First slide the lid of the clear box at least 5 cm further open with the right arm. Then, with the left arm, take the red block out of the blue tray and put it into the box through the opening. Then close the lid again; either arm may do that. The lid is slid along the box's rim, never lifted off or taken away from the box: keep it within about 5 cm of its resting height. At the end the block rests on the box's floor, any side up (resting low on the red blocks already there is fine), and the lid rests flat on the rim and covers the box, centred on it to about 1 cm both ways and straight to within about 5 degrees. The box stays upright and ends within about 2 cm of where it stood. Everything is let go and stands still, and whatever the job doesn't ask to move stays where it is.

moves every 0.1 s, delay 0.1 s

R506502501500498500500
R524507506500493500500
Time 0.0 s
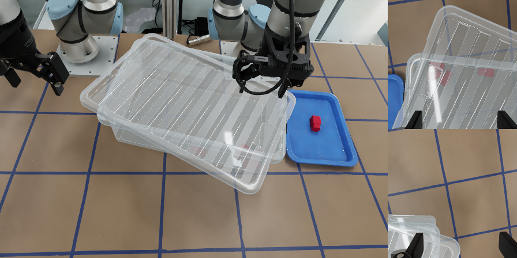C558 R424611337496600500401497516088 L546613345501600496401502511087

R551516514500486500500
R583526527500476500500
R613537544501467499500
R596531539501472499500
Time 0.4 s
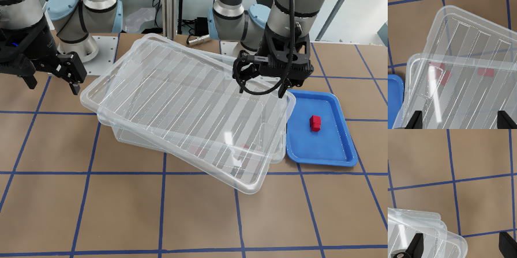C558 R435614340497600499400497505088 L546613345501600496401502511087

R612538556501466499500
R624543576501461499500
R601536565500468500500
R612541587500463500500
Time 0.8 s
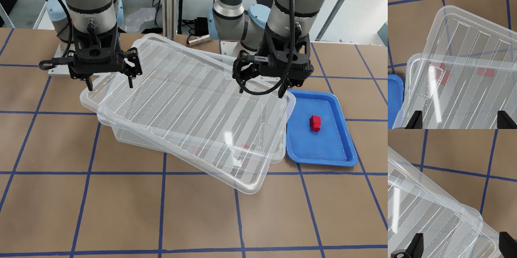C558 R462623352498600499403497477088 L546613345501600496401502511087

R580531568500472500500
R590537591500466500500
R566528571500474500500
R575535595501468499500
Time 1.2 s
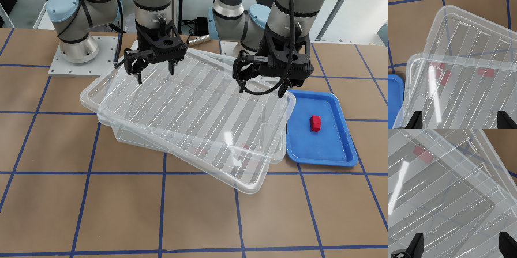C558 R485631371498600499412498452088 L546613345501600496401502511087

R576539613501464499500
R561532595501471499500
R558534606501469500500
R549532605500470500500
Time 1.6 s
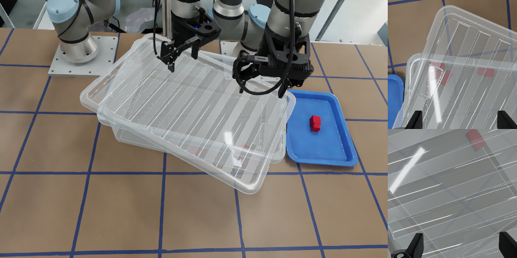C558 R504640396499600499430499429088 L546613345501600496401502511087

R541530600500471500500
R530524582500477500500
R519517557500484500500
R510511534500490500500
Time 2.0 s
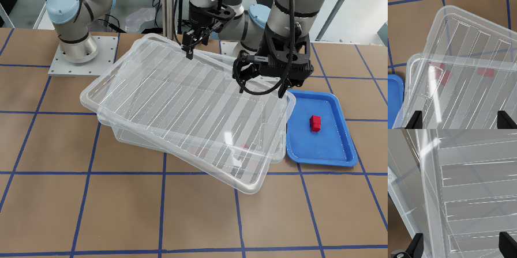C558 R513646416500600499445499416088 L546613345501600496401502511087

R505506518500495500500
R502503509
R501502504
R501501502
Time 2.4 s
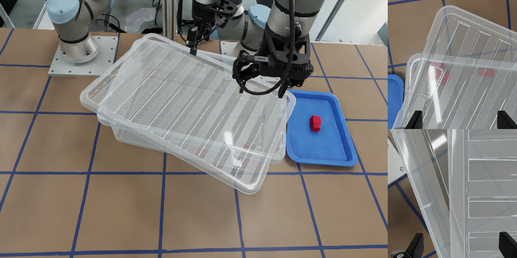C558 R515648423500600499450499413088 L546613345501600496401502511087

hold
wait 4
R499508499
R498521499
R497529499
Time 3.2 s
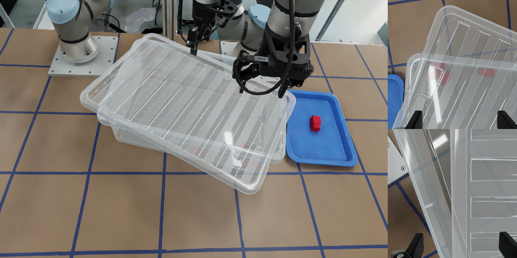C558 R515649423500600499451499413088 L546613345501600496401502511087

R498526499
R498519499
R499511499
R499505499
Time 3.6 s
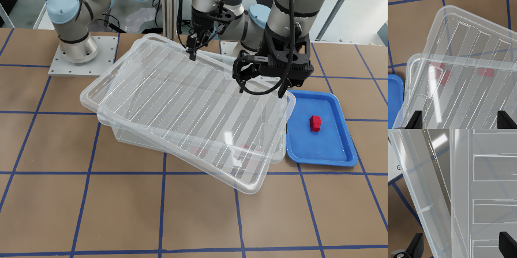C558 R515655423500600499451499413088 L546613345501600496401502511087

R499502499
hold
R499501500500499500460
R500501500500499500460
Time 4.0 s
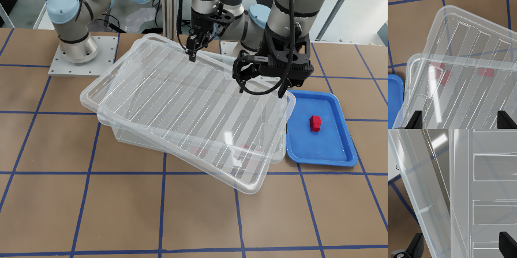C558 R515655423500600499451499413088 L546613345501600496401502511087

R500501500500499500460
hold
R500500500500500500460
R500500500500500500460
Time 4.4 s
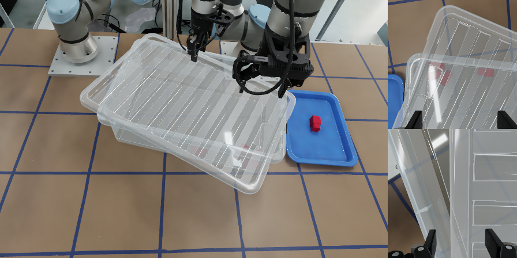C558 R515655423500600499452499413055 L546613345501600496401502511087

R500499500500500500460
R500499500500500500460
R500493500502500500463
R500487501504500499476
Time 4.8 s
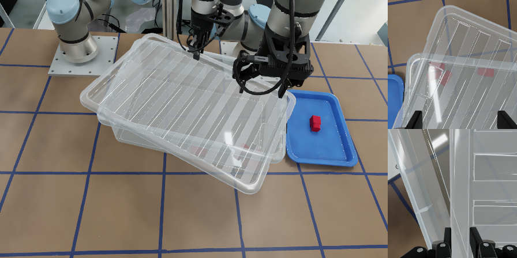C558 R515655423500600499452499413025 L546613345501600496401502511087

R500485501505500499476
R501486500504500499476
R501490500503500499490
R501494500
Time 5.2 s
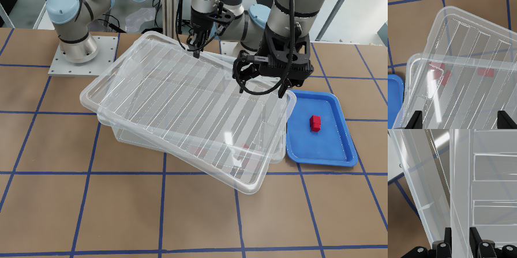C558 R514653423500600502452502413025 L546613345501600496401502511087

R501496500
R501497500
R501497500
R501498500
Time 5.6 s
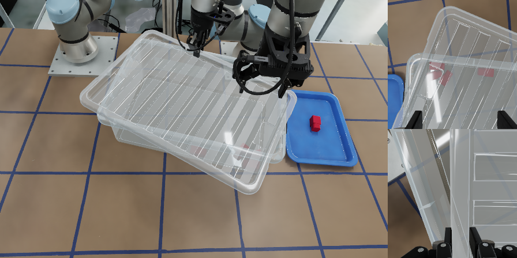C558 R514652423500600503452503413024 L546613345501600496401502511087

hold
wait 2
R494498498
R478493496500497500490
R454487494500495500490
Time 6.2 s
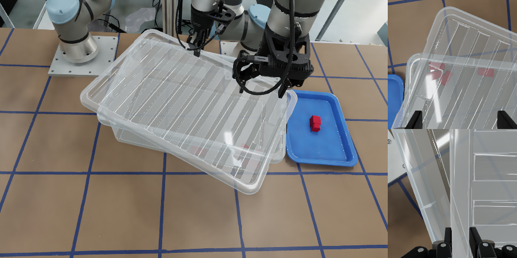C558 R514651423501600503452503412024 L546613345501600496401502511087

R427484495500491500490
R403483498500489500490
R385486504500487500490
R376493513500485500490
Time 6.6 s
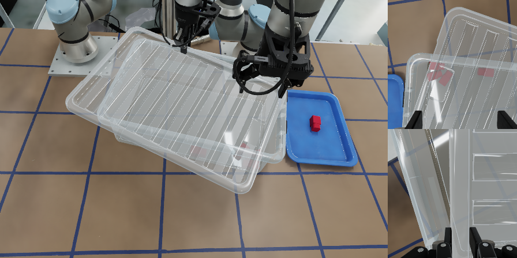C558 R500647421501600503457503410024 L546613345501600496401502511087

R376502522500484500490
R384512529500484500490
R398520533500486500490
R418523532501488500490
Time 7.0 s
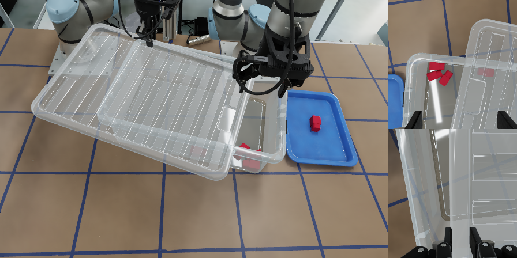C558 R467646426501600503471503404024 L546613345501600496401502511087

R440522526501491500490
R462517518501494500490
R478512512501497500490
R489507507
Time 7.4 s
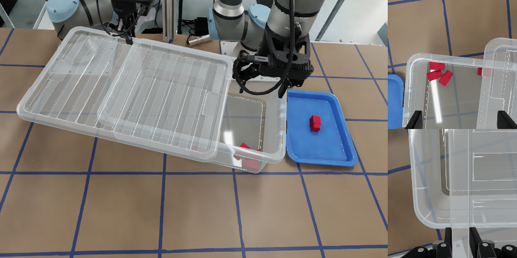C558 R454650431501600503477503403024 L546613345501600496401502511087

R494505504
R497503503
R498503502
R499502502
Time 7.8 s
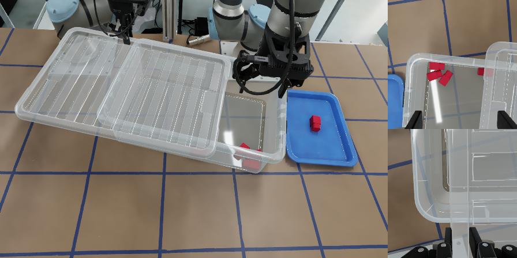C558 R452651432501600503478503402024 L546613345501600496401502511087

R499502501
hold
hold
hold
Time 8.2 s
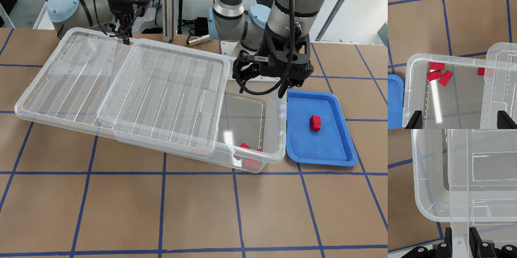C558 R452652433501600504478504403024 L546613345501600496401502511087

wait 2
L501501500
L503503500501497500500
L507506499501494499500
L512510498502490498500
L518515498503485497500
L524519497504481496500
L529523497504477495500
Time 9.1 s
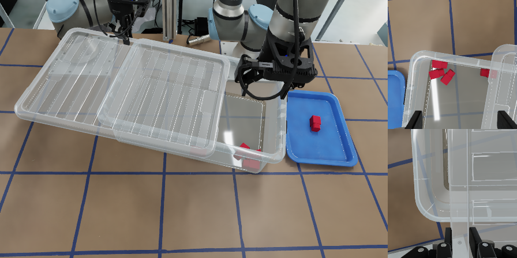C558 R452652433501600504478504403024 L549616344503600498400503502087

L534527498505472494500
L538530499505469493500
L543533500506465492500
L546536501506462491500
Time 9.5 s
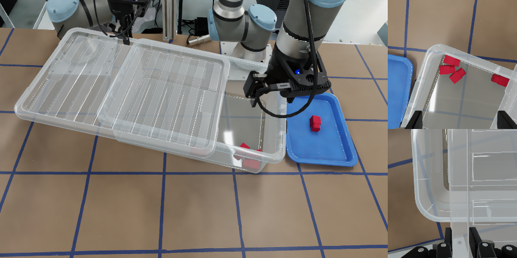C558 R452652433501600504478504403024 L558622344508600504403509479087

L550538502506459489500
L553540504506457488500
L556542507506455486500
L558543509505454485500
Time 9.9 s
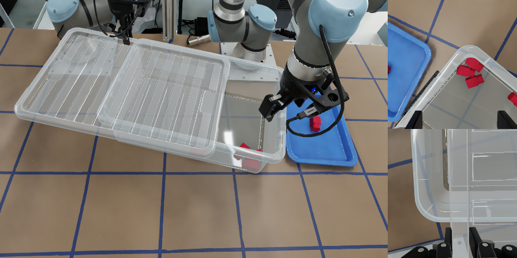C558 R452651433501600503478504403024 L568630344513598511414517453087

L559543512505452484500
L560544514505452482500
L561543517504451481500
L561543519504451479500
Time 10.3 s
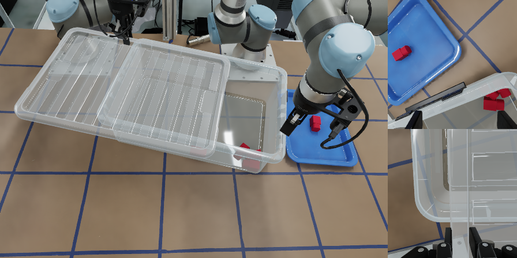C558 R452651433501600503478504403024 L582640346520596522441529425087

L561543522503451478500
L560542524503452477500
L559541526503453476500
L557540528503454475500
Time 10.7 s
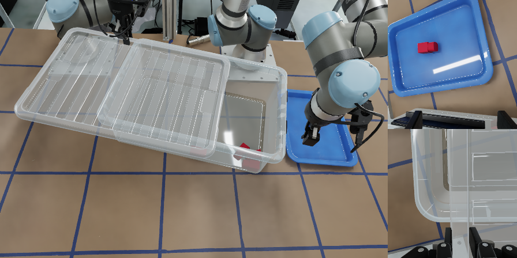C558 R452651433501600503478504403024 L596650351525591534482539410087

L556538530502455474500
L554537531502456473500
L551535532502458472500
L549533533501461472500
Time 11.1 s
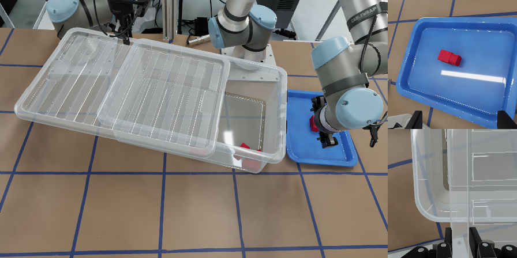C558 R452651433501600503478504403024 L611661359529583547530539413087

L546531533501463473500
L543529533501466473500
L540527532501468474500
L537525531501470475500
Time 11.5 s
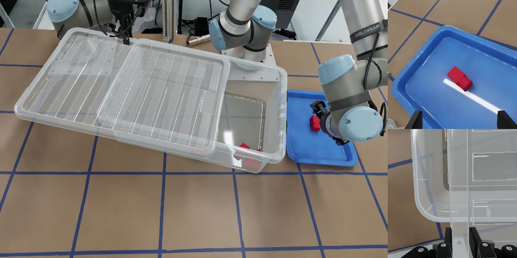C558 R452651433501600503478504403024 L621667366531577556559530425087

L534523529501473476500
L530521527501475478500
L527518525500478480500
L523516523500481482500
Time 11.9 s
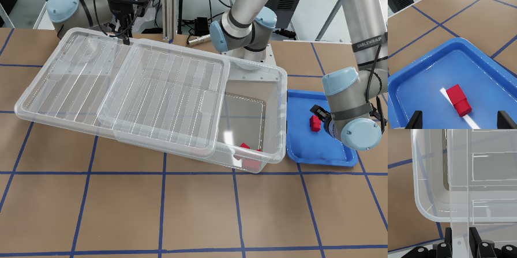C558 R452651433501600503478504403024 L629673372531570564580517442087

L520514520500484484500
L517512517500487486500
L513509514500490489500
L509507510501493492500
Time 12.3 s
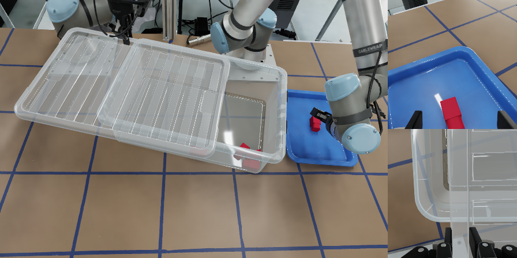C558 R452651433501600503478504403024 L635676378532566568589504455087

L506504507501495495500
L504503504501497497500
L502501502
hold
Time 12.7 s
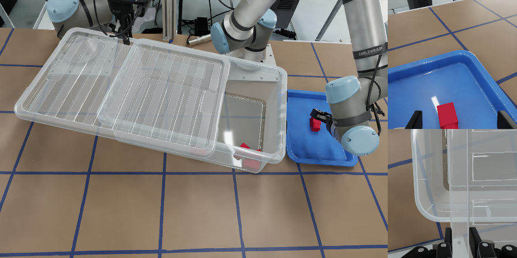C558 R452651433501600503478504403024 L636677379532564570591500458087

hold
hold
hold
hold
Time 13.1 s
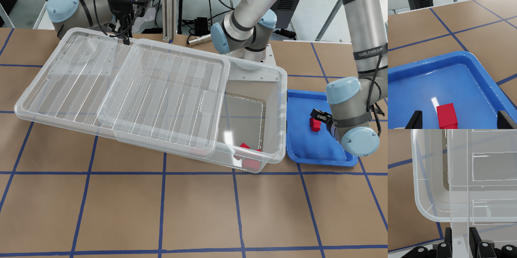C558 R452651433501600503478504403024 L636677379532564570591500459087

hold
L500514505
L499542516499501500500
L496568529499502500500
L495574534
L495559528
L496538520
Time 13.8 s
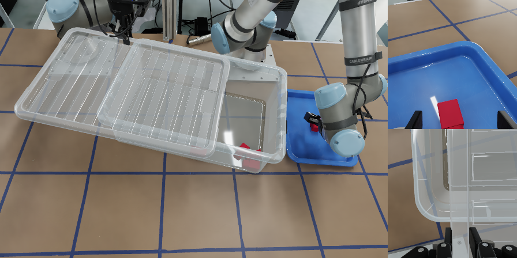C558 R452651433501600503478504403024 L636690384532564569591500458087

L497521512
L498510506
L499505503
L499502502
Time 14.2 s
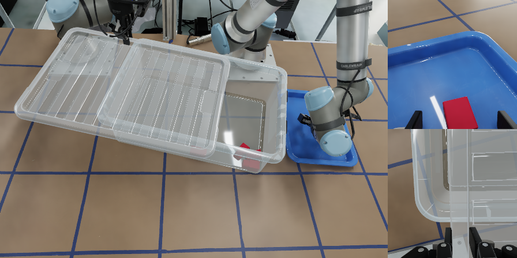C558 R452651433501600503478504403024 L635697388533564569591500458087

hold
hold
hold
L500500500500500500460
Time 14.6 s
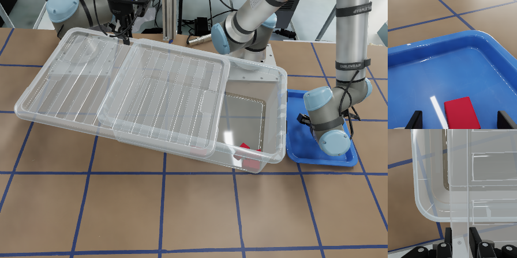C558 R452651433501600503478504403024 L635697388533564569590500457087

L500500499500500500460
L500500499500500500460
hold
L500500499500500500460
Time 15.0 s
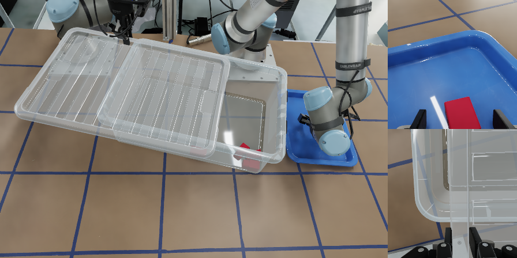C558 R452651433501600503478504403024 L635697388533564569590500457064

L500500499500500500460
L500500500500500500460
L500500500500500500460
L500500500500500500460
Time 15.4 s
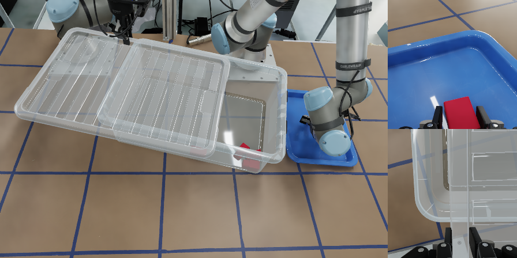C558 R452651433501600503478504403024 L635697388533564569590500457032

L500500500500500500467
L500500500500500500468
L500500500500500500468
L498495499500500500468
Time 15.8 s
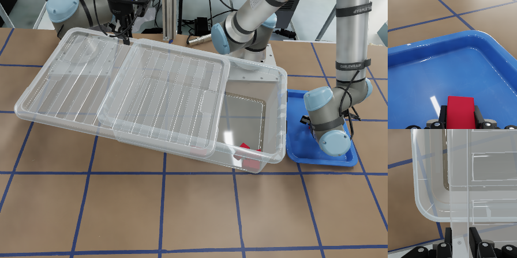C558 R452651433501600503478504403024 L635697388533564569590500457032

L492480495
L483458491498499501490
L472432487497498501490
L461408488496496501490
L451391493496495501490
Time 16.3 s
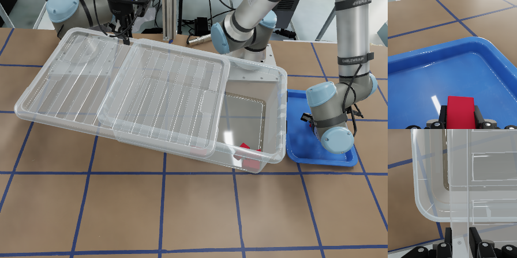C558 R452651433501600503478504403024 L632689386532565569591500458032

L444382501495495501490
L455407504496496501490
L454411511497496501490
L459423514497497501490
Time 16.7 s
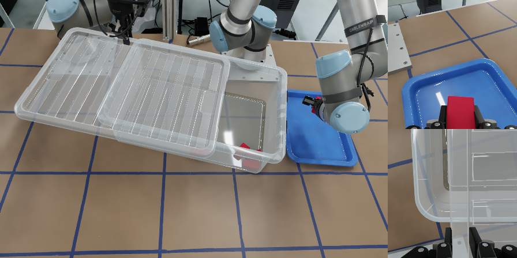C558 R452651433501600503478504403024 L619661385528568568592499462032

L465436514498497501490
L475455511
L484472507
L492485504
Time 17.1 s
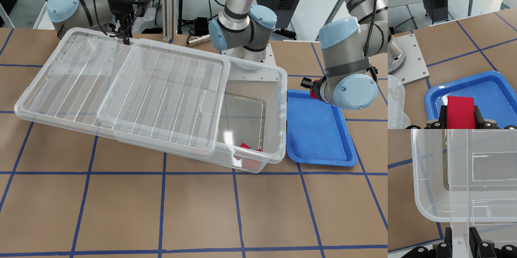C558 R452651433501600503478504403024 L611648389526569567593500464032

L496492502
L498496501
L499498501
hold
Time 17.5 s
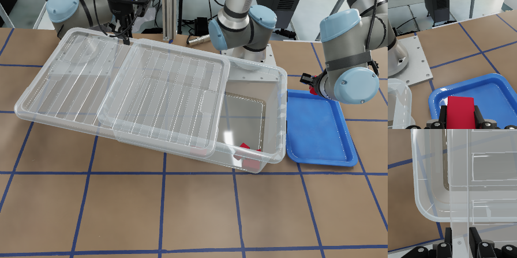C558 R452651433501600503478504403024 L610646389526569567593500464032

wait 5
L485501497499499500490
L447503494495496501490
L398504493491492502490
L356502498488489503490
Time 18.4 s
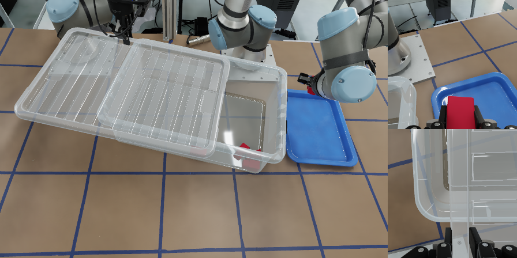C558 R452651433501600503478504403024 L606646388525570566594499465032

L375501501490490503490
L370498510491489504490
L393497514494491504490
L422497512496493503490
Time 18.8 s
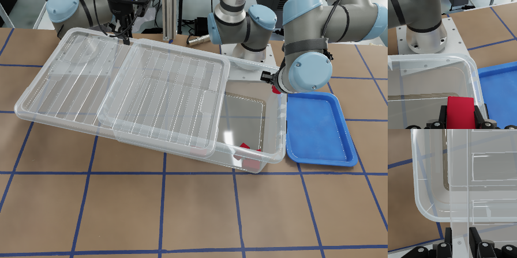C558 R452651433501600503478504403024 L575646388518577562596499474032

L450498509498495502490
L472498506
L486499503
L494499502
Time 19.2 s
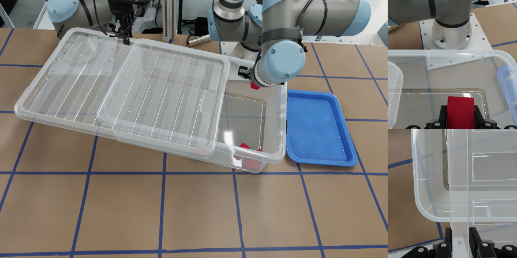C558 R452651433501600503478504403024 L560646391513579560598500478032

L497499501
hold
hold
hold
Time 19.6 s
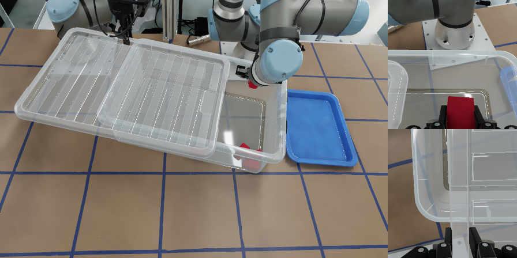C558 R452651433501600503478504403024 L559646391513579560598500479032

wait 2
L501508498
L502528496
L503556495
L504586498
L504609503
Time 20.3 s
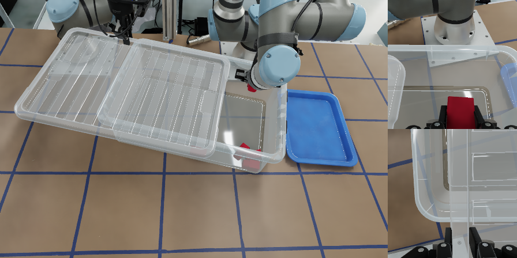C558 R452651433501600503478504403024 L559651390513579560598500479032

L504621512
L503621521
L503608526
L502583525
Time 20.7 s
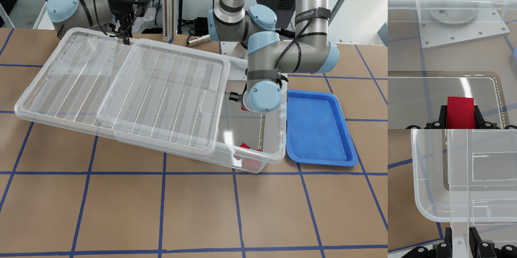C558 R452651433501600503478504403024 L560682392513579560598500479032

L501555519
L501532513
L500517508
L500509505
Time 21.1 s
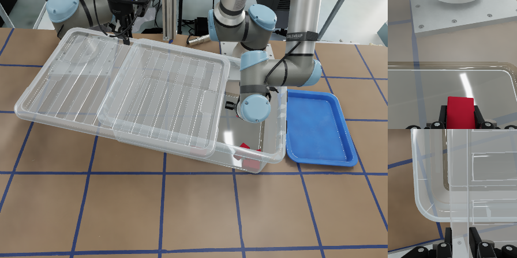C558 R452651433501600503478504403024 L560694396513579560598500479032

L500504503
L500503502
L501501501
L501501501
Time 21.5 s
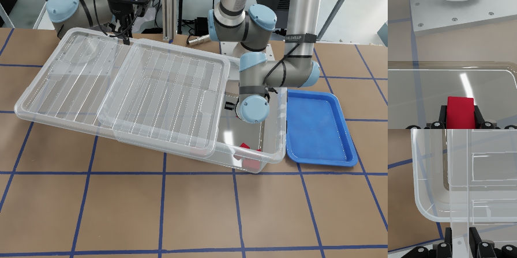C558 R452651433501600503478504403024 L560695397513579560598500479032

hold
hold
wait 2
L500499500500500500522
L499499500500500500522
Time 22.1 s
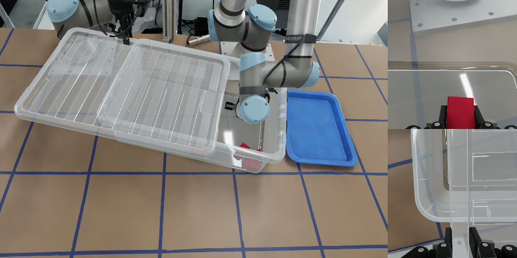C558 R452651433501600503478504403024 L561696397513579560598500479032

L499499500500500500522
L499499499500500500522
L500499499500500500521
L500499499499500500507
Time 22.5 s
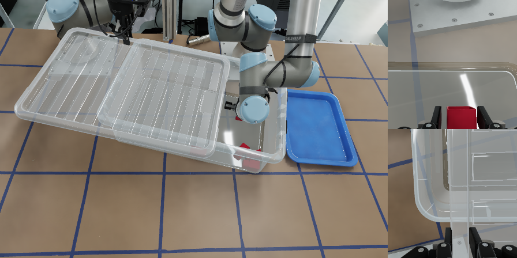C558 R452651433501600503478504403024 L560696397513578561598500479050

hold
hold
hold
hold
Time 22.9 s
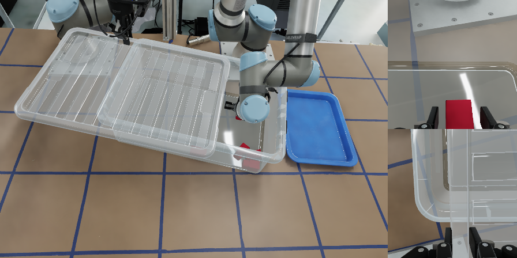C558 R452651433501600503478504403024 L560695397513579560598500479053

L500495499
L500479494
L501455488
L501426483
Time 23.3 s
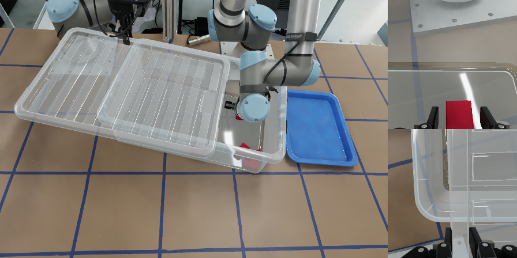C558 R452651433501600503478504403024 L560693396513579560598500479053

L501399484
L501378490
L500400495
L500394503
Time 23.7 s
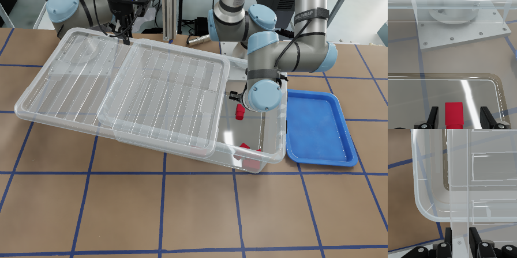C558 R452651433501600503478504403024 L561669393513579560598500479053

L499396511
L499400516
L498416517
L499442513
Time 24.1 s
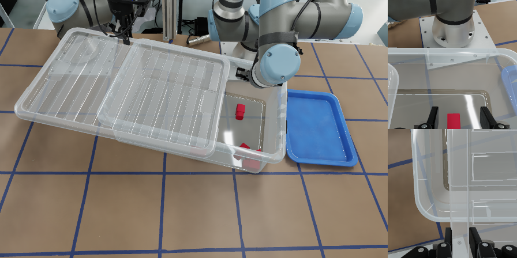C558 R452651433501600503478504403024 L561648394513579560598500479053

L499465509
L499481505
L500491502
L500495501
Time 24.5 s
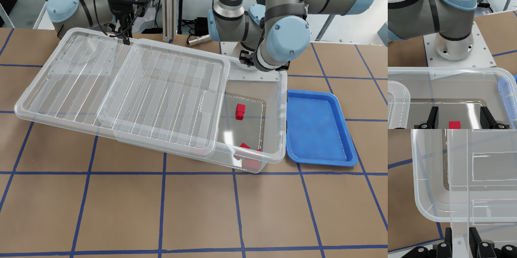C558 R452651433501600503478504403024 L560637397513579560598500479053

L500498500
hold
hold
hold
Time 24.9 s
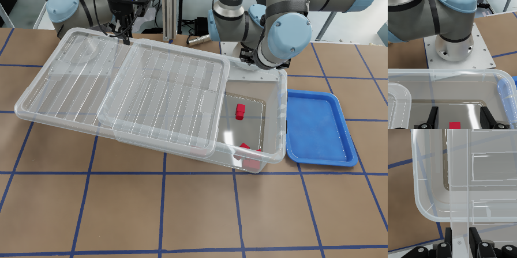C558 R452651433501600503478504403024 L560636397513579560598500479053

hold
R505498498
R518493493
R538488486
R563484480
R588485477
R609490479
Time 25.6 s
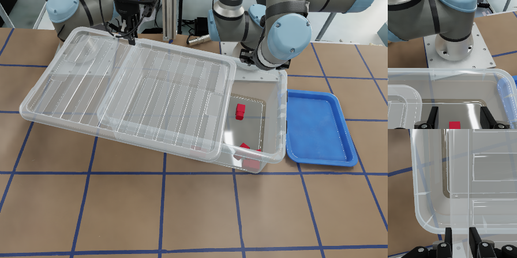C558 R462649429501600504478504403024 L560637397513579560598500479053

R623499485
R627508494
R617515503
R593516507
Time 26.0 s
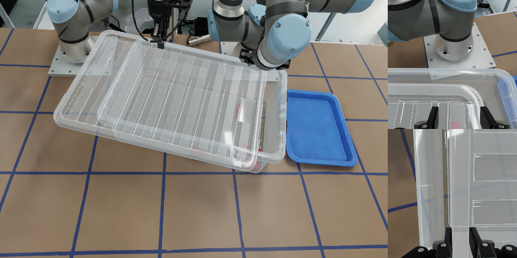C558 R486648425501600504478504403024 L560637397513579560598500479053

R563513508
R538509506
R520505503
R510502502
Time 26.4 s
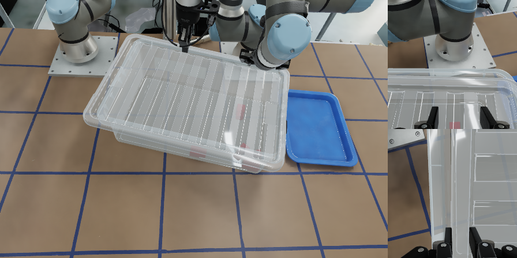C558 R505651427501600504478504403024 L560637397513579560598500479053

R505501501
R503500500
hold
hold
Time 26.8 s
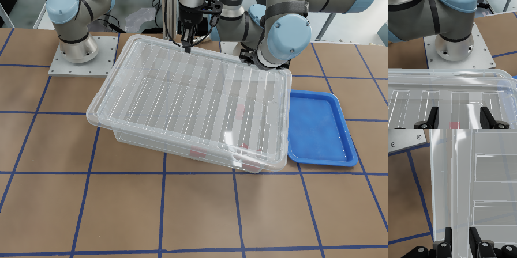C558 R506652427501600504478504403024 L560637397513579560598500479053

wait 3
R500500504500498500490
R501501508
R501501512500497500490
R501502512500497500490
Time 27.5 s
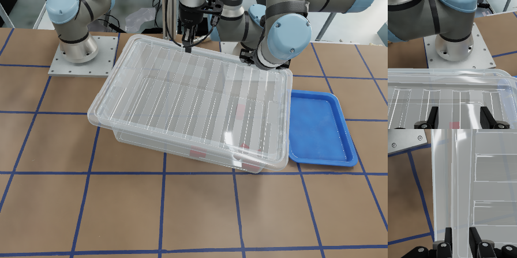C558 R507651428501600503479504402024 L560637397513579560598500479053

R501503512
R501503512
R501503512
R501503511
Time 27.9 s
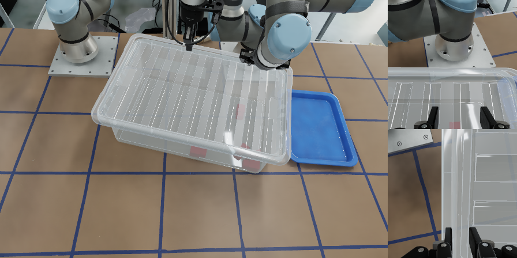C558 R507652430501600503481504402024 L560637397513579560598500479053

R501504510
R500504509
R500505508
R500505507
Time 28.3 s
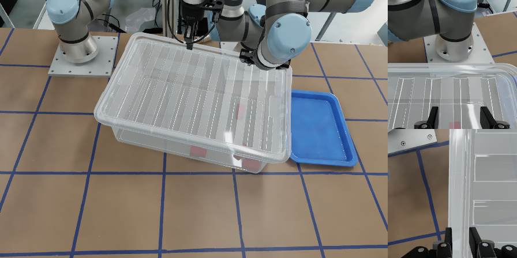C558 R507653433501600503481504402024 L560637397513579560598500479053

R500505505
R500505503
R499505502499500501490
R499506501
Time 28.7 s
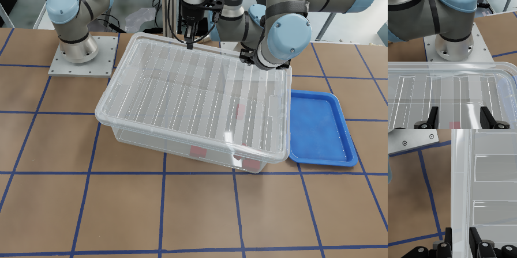C558 R508653434501600503481504402024 L560637397513579560598500479053

R499506501
R499506501
R499506501
R499506500499500501490
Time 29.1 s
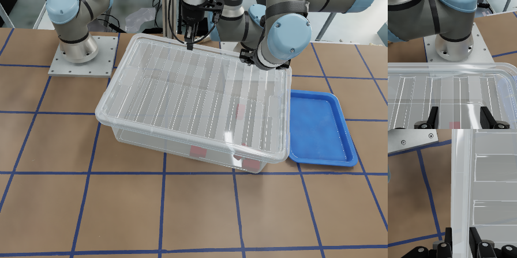C558 R508654434501600503481503402024 L560637397513579560598500479053

R499506500
R498506500
R498506500
R498506500499500501490
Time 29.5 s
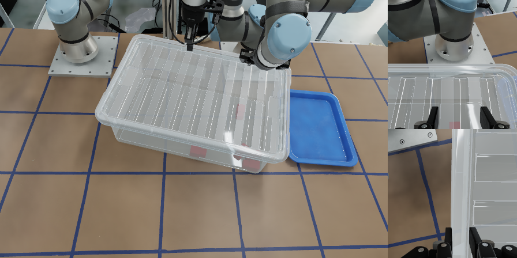C558 R508655434500600502481502402024 L560637397513579560598500479053

R499506500
R499505500
R499504500
R499503500
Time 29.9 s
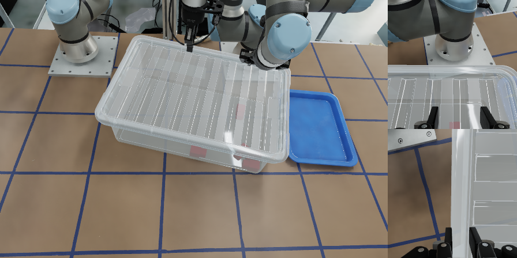C558 R508656434500600501481501402024 L560637397513579560598500479053

R499503501
R499502501
R499502501
hold
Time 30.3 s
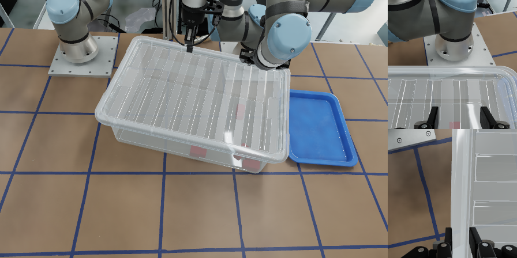C558 R508657434500600501481501402024 L560637397513579560598500479053

hold
hold
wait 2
R500499500499500500534
R500499500499500500534
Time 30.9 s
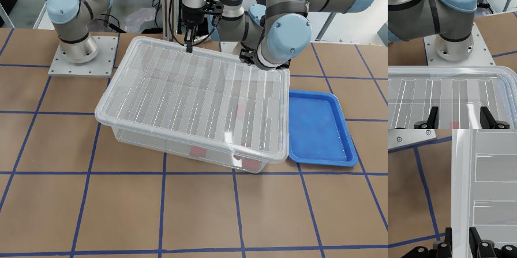C558 R507657434500600501481501402024 L560637397513579560598500479053

R500499500499500500534
R500499499499500499534
R500499499500500499526
R500499499500500499512
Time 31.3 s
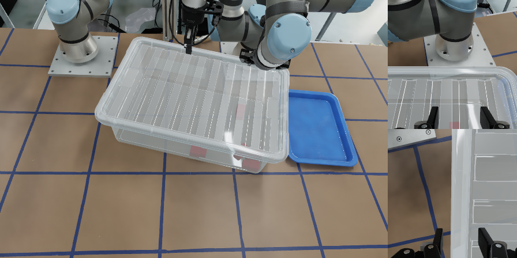C558 R507657434500600500481500402058 L560637397513579560598500479053

hold
hold
R502482499
R502448499
R501431499
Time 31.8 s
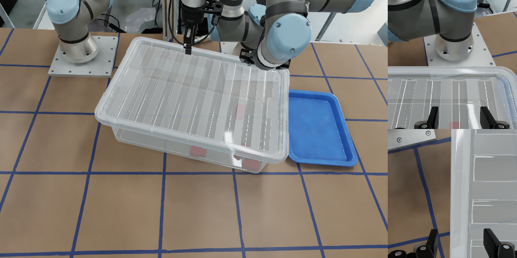C558 R507656434500600501481501402057 L560637397513579560598500479053

R501438499
R500455500
R500473501
R500486501
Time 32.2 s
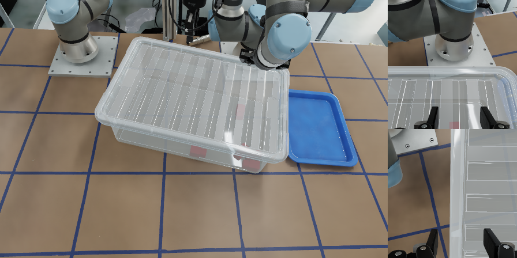C558 R508641434500600501481501402057 L560637397513579560598500479053

R500494500
hold
R500504500
R500505500
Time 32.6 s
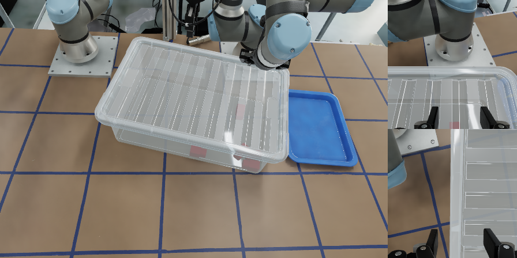C558 R507638434500600501481501402057 L560637397513579560598500479053

R500505500
R500505500
R500505500
R500503500
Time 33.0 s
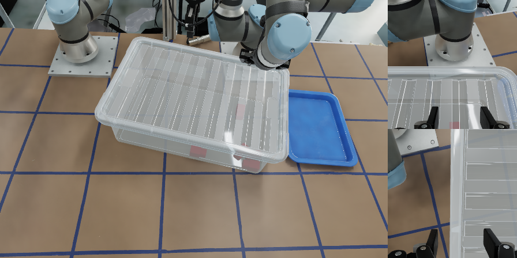C558 R508639434500600501481501402057 L560637397513579560598500479053

hold
hold
hold
hold
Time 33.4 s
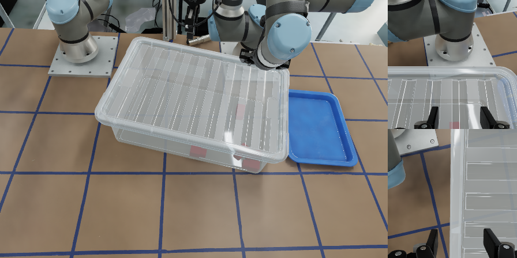C558 R508640434500600501481501402057 L560637397513579560598500479053

hold
hold
hold
hold
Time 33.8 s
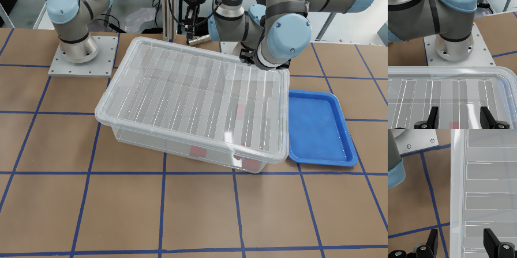C558 R507640434500600501481501402057 L560637397513579560598500479053

hold
hold
hold
hold
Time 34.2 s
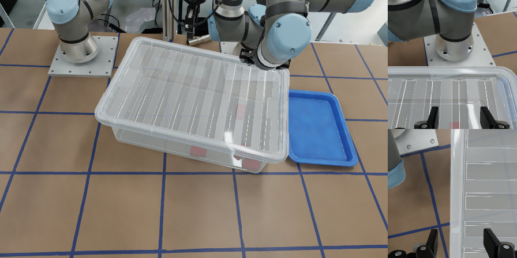C558 R508639434500600501481501402057 L560637397513579560598500479053

hold
hold
hold
hold
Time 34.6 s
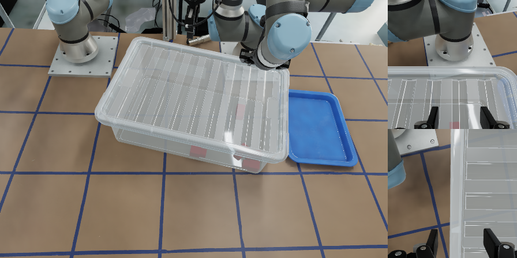C558 R508639434500600501481501402057 L560637397513579560598500479053

done
